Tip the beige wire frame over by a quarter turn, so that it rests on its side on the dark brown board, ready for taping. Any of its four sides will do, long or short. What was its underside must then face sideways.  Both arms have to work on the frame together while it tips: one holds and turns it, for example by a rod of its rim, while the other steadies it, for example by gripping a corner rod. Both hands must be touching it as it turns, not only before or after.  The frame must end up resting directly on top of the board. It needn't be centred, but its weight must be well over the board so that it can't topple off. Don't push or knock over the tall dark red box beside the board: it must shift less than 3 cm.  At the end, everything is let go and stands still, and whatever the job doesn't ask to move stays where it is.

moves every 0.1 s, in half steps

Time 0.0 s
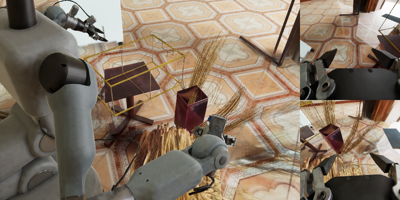C542 R559694419529559575593502462102e463648311 L435693598577558528535499406102e322659505

R486496515500494500500 L506498487500508502500
R471494532502488500500 L512496475500516502500
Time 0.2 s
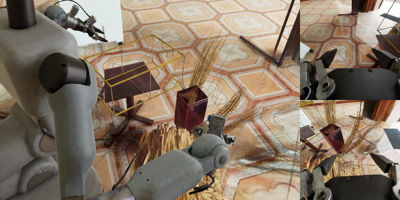C542 R558694420527559576594503465102e463647311 L436693596577558525532499405102e321658506

R456490549504482499500 L514494467500524502500
R451486554504480499500e527472491 L515494461501526504500e483452530
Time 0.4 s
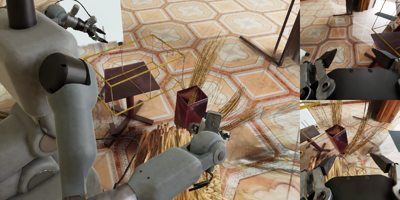C542 R553693425522558578596503471102e465646311 L438692592579559518523499403102e320655508

R458486546502482500500e531466490 L513494469503520504500e483454528
R455492543500482500500 L514496463503522504500
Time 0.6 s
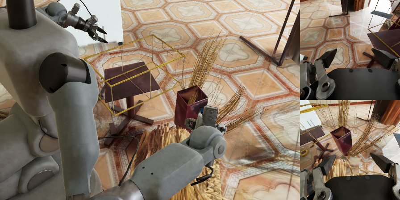C542 R549691430517558580597503477102e468643310 L439691588580559512515500401102e318650511

R450490548502480500500 L516498454499528504500
R457486544502482500500 L514494467501522504500
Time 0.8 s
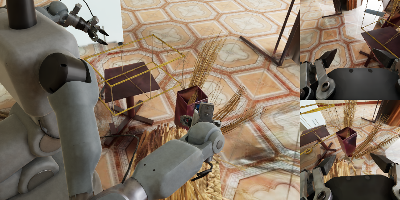C542 R544691434512557581599503484102e471642310 L441691583580560505506500400102e319647514

R457486544502482500495 L513492471503520504495
R451484552504480499495e537476503 L517492458501526504495
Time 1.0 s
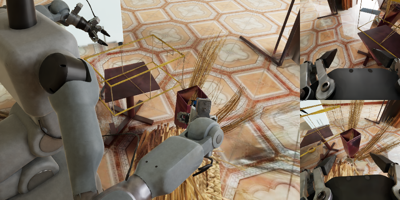C542 R540689439507556582599503490099e474641311 L442690579579561498497501400099e319645516

R455484545504482499500e535474502 L514490467500522502500e507474525
R459488542502482500500 L515490469502522502500e509476525
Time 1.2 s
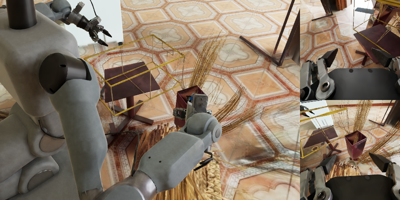C542 R536688443502555583600503496097e478638311 L444689576578562492489501401097e320643519

R452486549502480500500 L515492459501526504500
R457486544502482500500 L514492467501522504500
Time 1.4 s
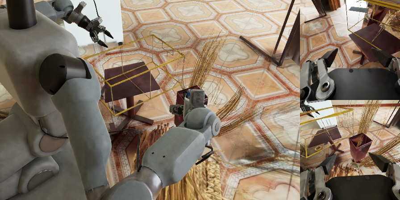C542 R531686448496555584600503503097e482637312 L445688571576563485480501402097e322642521

R455486545504482499493 L515492469502522502493
R452488549504480499493 L516492463502526502493
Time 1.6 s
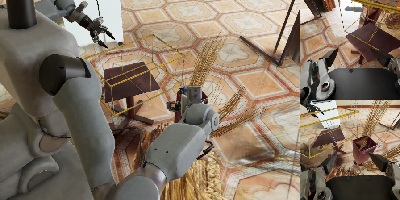C542 R527685453491554584600502509094e485636314 L447688567574564478471501404093e324641523

R457488544502482500495 L514492467500522502495
R457490544502482500494 L519490468500522502494
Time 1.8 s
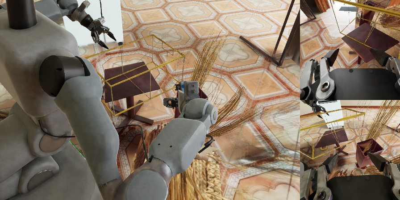C542 R523684457486553583599502516090e490635316 L448687564571564472463501407090e326642525

R451490552504480499495 L519492462503526504495
R457490544502482500500 L519492468502522502500e523486524
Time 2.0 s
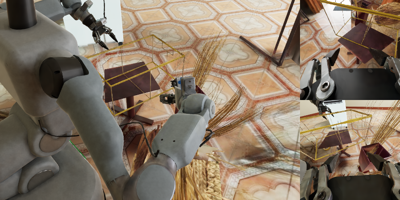C542 R518683462480552583597502522087e494635319 L450686559568565466455501411087e330642527

R459494544502482500493 L517494468500522502493e523482524
R456496551504480499494 L514496465501524504494
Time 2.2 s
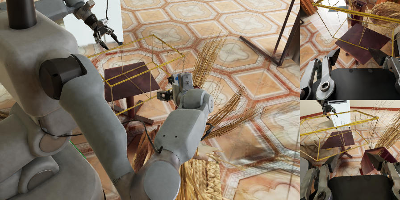C542 R513683467474552582596501529083e497638322 L451686556564566461447501415083e332640529

R462496546502484500500 L517496468502522502500
R467498543502486500493 L517496470502520502492
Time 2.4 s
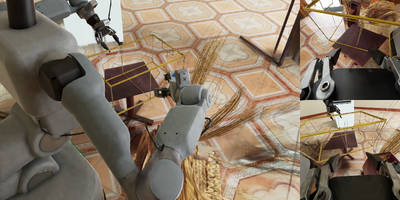C542 R509683471470551580594501535080e499642327 L453685552560567456441501419080e335641531

R469500540502484500493 L513498473500520502493e526482522
R472502536502486502495 L514498477500518502495e520474523
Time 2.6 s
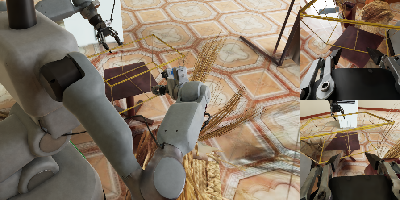C542 R506683475465551579592501540075e501646331 L454685549557567452435500424075e338640533

R479500530502490500500 L508502486503512504500
R485502519 L506500489500508502500
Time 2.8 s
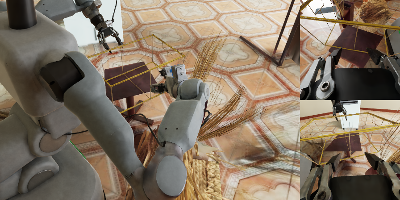C542 R504683478463550578590500543075e502648334 L455685548554568450432500426074e340638534

R489500516502496500500 L506500489500508500500
R488502514502494500500 L504500491500508500500e506476513
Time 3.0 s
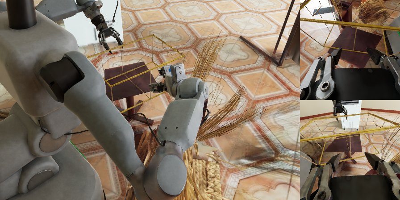C542 R503683479462550578590500544075e502649335 L456685546553567448430500429074e341638535

R490502514500494502500e513500516 L505500493500506502500e505468515
R492502514500496500500e513498514 L502504498503504504500
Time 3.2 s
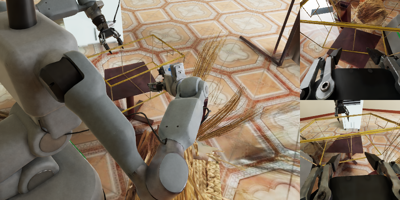C542 R502683480460550577589500546075e503649337 L456685546551568448429499430074e341635537

R494502511500496500500 L505500493502506500500
R492502512500496500500 L505500493500506500500
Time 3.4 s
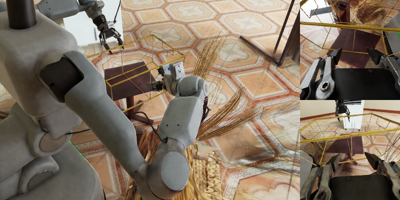C542 R501683482459550577588500547075e504650338 L456685545550568447427500431074e342635537

R492502512500496500500 L503500493500506500500e506480511
R495502507 Le502478510
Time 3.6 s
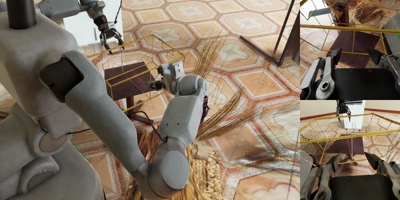C542 R500683483458550576588500548075e504651339 L457685544549568446426500433074e343633538

L498502502
hold
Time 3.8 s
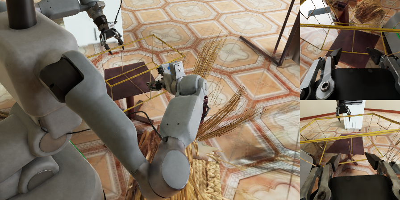C542 R500684483458550576588500548075e504651340 L457686544549568446426500433074e343633538

hold
hold
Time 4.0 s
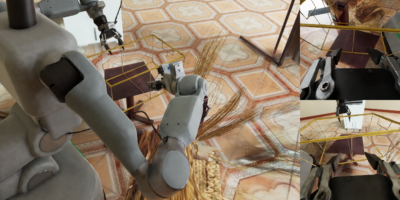C542 R500684483458550576588500548075e504651340 L457686544549568446426500433074e343633538

R489512516500500500472 L512516488500500500472
R481522530500500500472 L522528476500500500472
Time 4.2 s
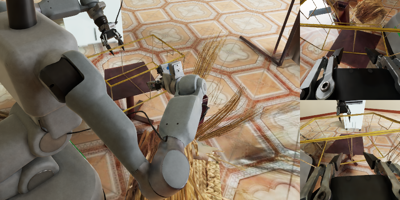C542 R499685485458550576587500548059e504652341 L458687543549568446426500432058e343633538

R479524532500498500481 L521534468498500502481
R490516522500500500495 L512526475500500502494e503494504
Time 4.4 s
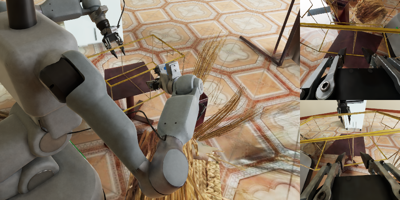C542 R497687488457550576587500549047e504655344 L460690540549568446426500432047e344634538

R493512518500500500475 L509520482500500500475e501488504
R493512518500500500475 L508516486500500500475
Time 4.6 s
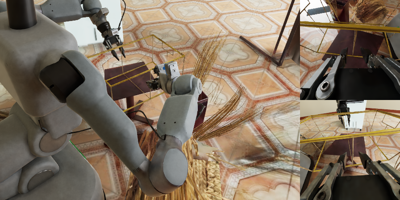C542 R496689489457550576587500549033e504656346 L461692539549568446427500432033e344633538

R493510516500502500483 L510514488500500500484
R496508513 L510512488500502500495
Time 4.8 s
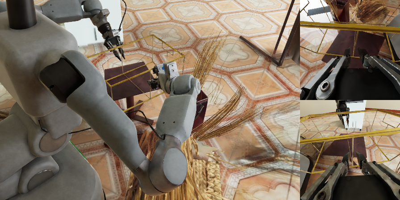C542 R495690491458550576587500549023e504657347 L462693538550568446426500432023e345633538

R494506511 L506514489
R494506511 L506514489e503490506
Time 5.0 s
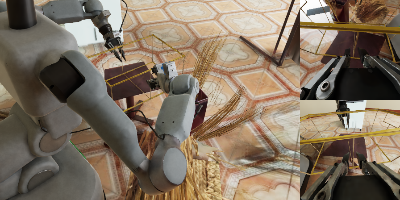C542 R495690492458550576587500549023e504658348 L463694537549568446426500433022e345634539

R496508511e507496507 L504514491e503488506
R498508509e509494506 L503510493
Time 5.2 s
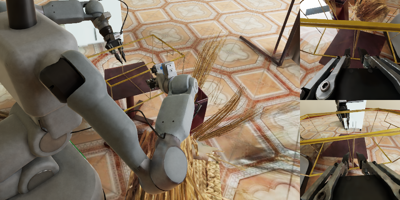C542 R494691493458550576587500549023e504658348 L464696536549569446426500433022e345633539

R499504504500500500478 L503504495500500500478
R502500502500500500478 L502500498500500500478
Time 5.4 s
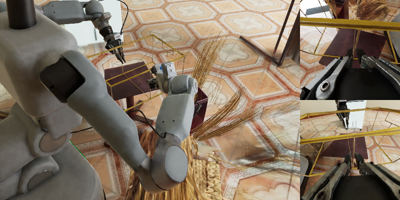C542 R494692493458550576587500549009e505658349 L464696536549569446426500432009e345633539

R502498502502500500487 L502500498500500500488
hold
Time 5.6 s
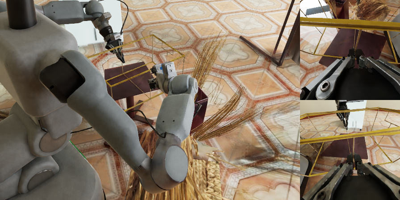C542 R494692493458550576587500549005e505658349 L464696536549569446426500432005e346633539

hold
hold
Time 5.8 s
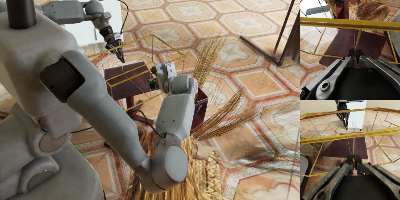C542 R494691493458549576587500549005e505658348 L464696536549569446426500432005e345632539

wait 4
R498478502505500495496 L498480500505500495496
R497458505510498488496 L496458503508498488496
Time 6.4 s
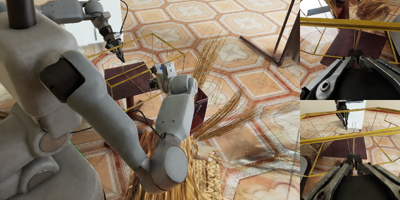C542 R494690494459549577587497549005e505657348 L464694536551569448427503432005e343631539

R492434510518496478496 L493436505516498479496
R490424512523494471496 L489428508521496472496
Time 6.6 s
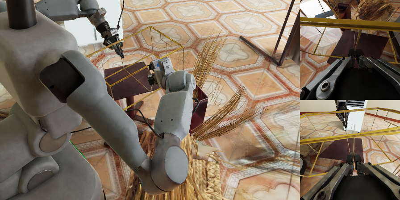C542 R494683495462547580586486549005e505656346 L463687537558567454428514432005e337628537

R486428511525494471496 L487430508523496471496
R486436511526494473496 L487438506523498471496
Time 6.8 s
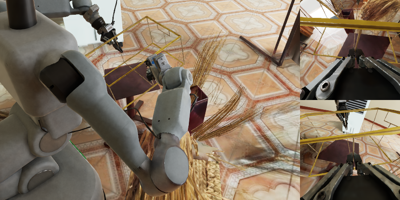C542 R493676496466543583583472549005e505654345 L462680538566564460432528432005e330623534

R485442509526494473496 L487446506523498471496
R485444509525494471496 L487448506524496473496
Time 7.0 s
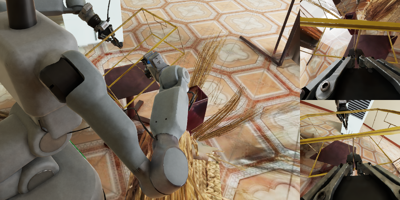C542 R492671497468539587578459547005e504654343 L461674539573560467436541435005e323617531

R485450509525494471496 L487454506524496473496
R486454511526494473496 L487456508524496473496
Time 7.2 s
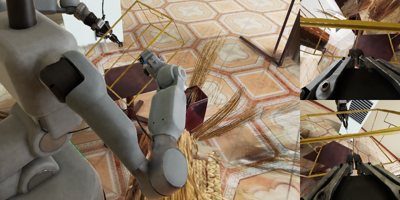C542 R491666498471534589572447544005e504653342 L461669540579555473442553438005e318611528

R485460509526494473496 L485464507524496473496
R485462509526494473496 L487466506524496473496
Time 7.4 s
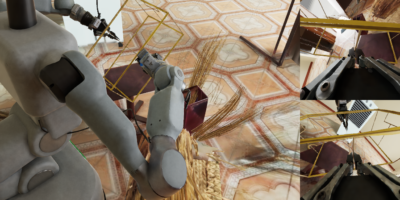C542 R491663499473528592565435539005e503653341 L460665541585548479450565443005e314605525

R485470509524492475496 L485474507522496476496
R486474511526492475496 L485476509522496476496
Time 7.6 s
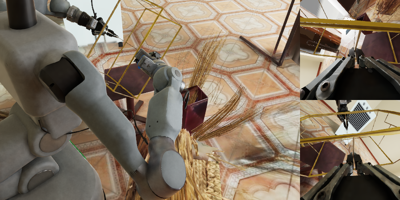C542 R490660500473523594557426535005e502654341 L459662542590541484457574448005e311601523

R486480511526494475496e482522503 L485484509524494475496
R486484511526494475496e481526506 L485488509524494473496
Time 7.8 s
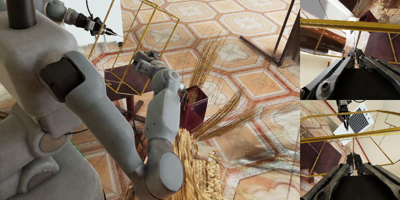C542 R489658501473517595549417528005e501656341 L457660543594533490466583455005e310597521

R486488511526492475496 L485492509522496474496
R488494510526492475496 L485496509522496476496
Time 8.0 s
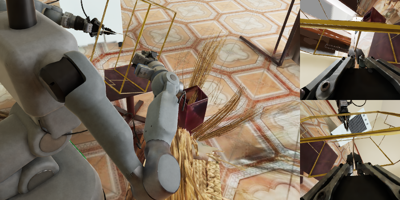C542 R488657503472510595539410521005e499658342 L456658544597523494476590463005e310596520

R488502512526494477496 L485502509524494475496
R488506512526494477496 L486508511524494475496
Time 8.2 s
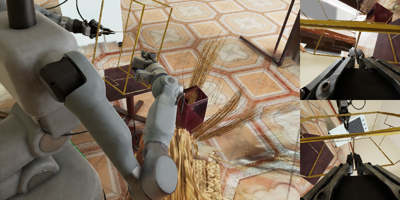C542 R487658504470504595529405513005e497661343 L455658545599514497486595471005e310597521

R488514512526494477496 L486516511522494476496
R488520512524492477496 L486520511522494476496
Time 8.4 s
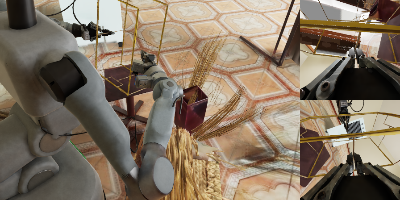C542 R486660505468497595520402504005e495664345 L454659545600505500496598480005e311599522

R491514508514494487496 L491518508512496488496
R495512505509496494496 L495516507507498493496
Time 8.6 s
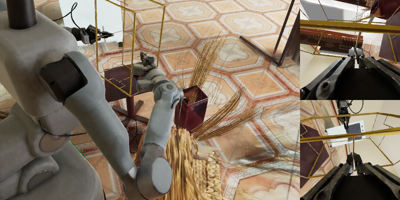C542 R486662506467495594516401500005e494666346 L453661546600500501500599484005e312602524

R492508503511498492496 L495510507510498490496
R493514505509498492496e511494506 L495516507509498492496
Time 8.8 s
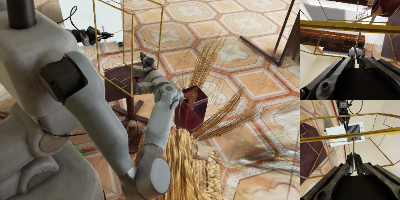C542 R486663506466492594513401497005e494667347 L453662546600497502503599487005e313604524

R495510505507498495496e521486504 L495512505507498495496
R494510503505498493496 L497512505505498495496
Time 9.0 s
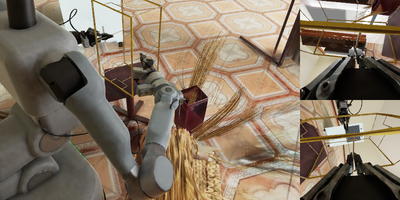C542 R485664506465491593510401494005e495666347 L452663546600495502505599490005e314605525

R494510503505498495496 L497512505505498495496
R496510503506498497496 L497512505503500495496
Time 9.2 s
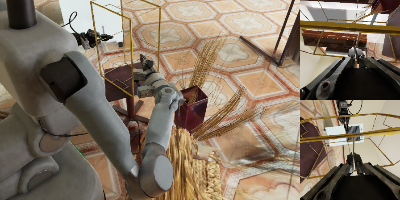C542 R485665506465490593508401493005e495666348 L452665546600493502507599491005e314607525

R496504503e515490503 L499506504
Re516486501 L499502504
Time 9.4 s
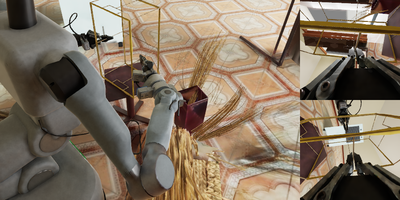C542 R485666507464489593509401492005e496665348 L452666547600493502507599491005e315608526

R498496502
R498496502
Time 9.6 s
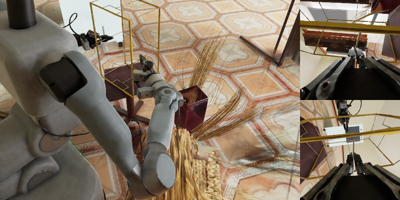C542 R485666507464490593508401492005e497665348 L452665547600493502508599491005e315608526

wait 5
R500498500500500500524 L500498500500500500524
R500498500500500500524 L500498500500500500524
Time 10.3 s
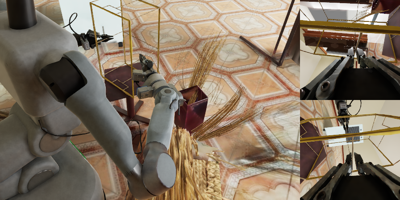C542 R485665507464489593508401492016e497665348 L452665547600492502508599492015e315608526

R500500500500500500519 L500500500500498500518
R502506500498500498505 L500502500500498500505
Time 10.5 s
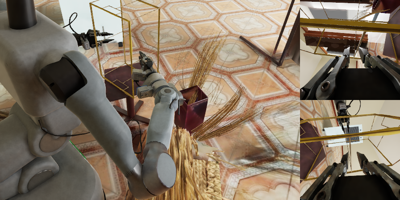C542 R485665507464489593509401491027e497665348 L452664547600492503509599492027e315608526

R502508500 L500504500
R502508500 L498506500
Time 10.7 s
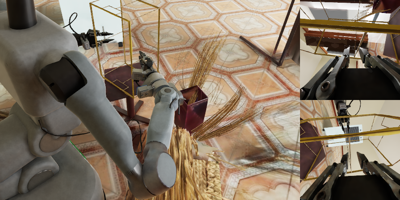C542 R485665507464489592508401491027e497665349 L452664547600491503509599492027e315608526

R502508500 L498506500
R509510480498500500509 L478508500500500502509
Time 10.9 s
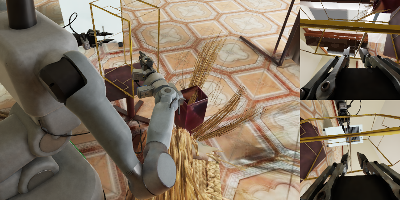C542 R485665506464489592508401491029e497664348 L452664547600491503509599492028e315607526

R516510463500500500509 L457510500500500502509
R523508447498502500520 L438508503501500504520
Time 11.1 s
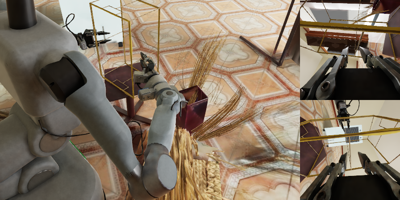C542 R487665502464489592508401491037e498661344 L447664547600491502510599492037e314605525

R526500440498502500516e521438447 L432502504499500504516
R524494441498500500510e526432451 L434500506499500504510
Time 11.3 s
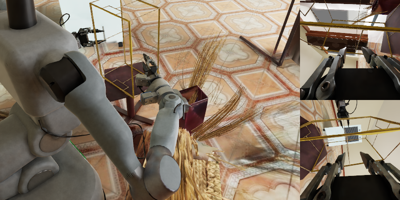C542 R490664496464488593509401491049e499656339 L440663547600491502509599491048e312600523

R512502465 L458504504
R513478459498500498510 L445484512500498502511
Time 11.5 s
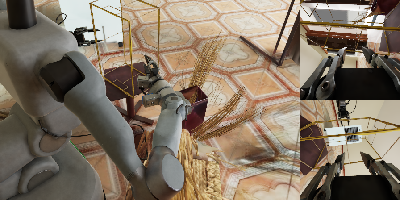C542 R491663492464489593508401492051e501650336 L435662548600491502509599491051e311596522

R524452441500500500510 L422458520500500502510
R519466460500500498507e516436467 L446476516501500504507
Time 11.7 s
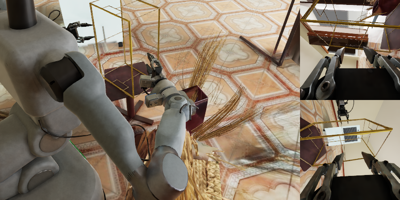C542 R494657487464489593508401491058e502644331 L428657550600491502509599492058e310591519

R502496487e510472490 L485500505
R498506498 L499508496
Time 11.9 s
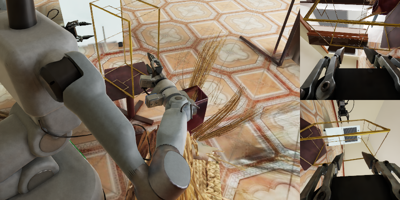C542 R493657486464489593508401491059e503641331 L427657551600491502509599492059e310589519

L498506498
R502504500 L498506498
R502504500 L498506498
R502504500 L498506498
R502504500 L498506498
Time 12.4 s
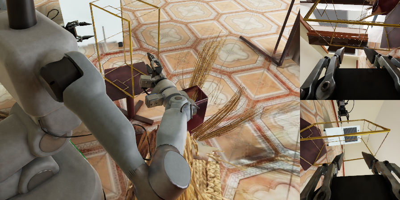C542 R493657486464489593508401492059e503641331 L427657550600492502509599491059e310589519

L500504498
hold
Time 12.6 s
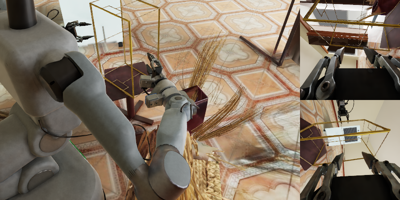C542 R493657486464489593508401492059e503641331 L427657550600492502508599491059e310589519

hold
hold
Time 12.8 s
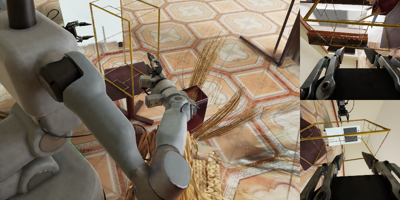C542 R493657486464489593508401492059e503641331 L427657550600492502508599491059e310589519

hold
hold
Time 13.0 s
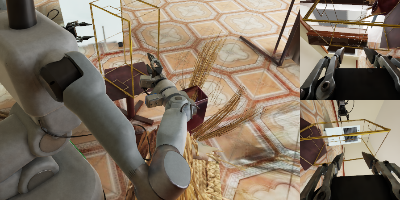C542 R494657486464489593508401492059e503641331 L427657550600492502508599491059e310589519

hold
hold
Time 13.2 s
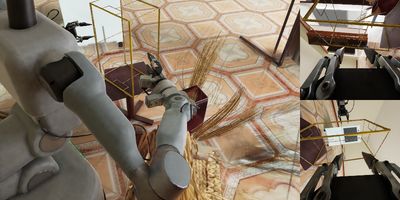C542 R494657486464489593508401492059e503641331 L427658550600492502508599491059e310589519

hold
hold
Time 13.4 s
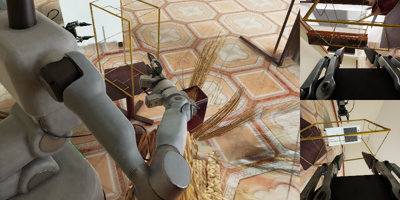C542 R494657486464489593508401492059e503641331 L427658550600492502508599491059e310589519

hold
hold
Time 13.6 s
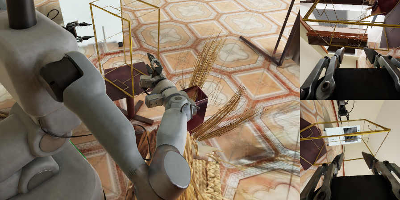C542 R494657486464489593508401492059e503641331 L427658550600492502508599491059e310589519

done
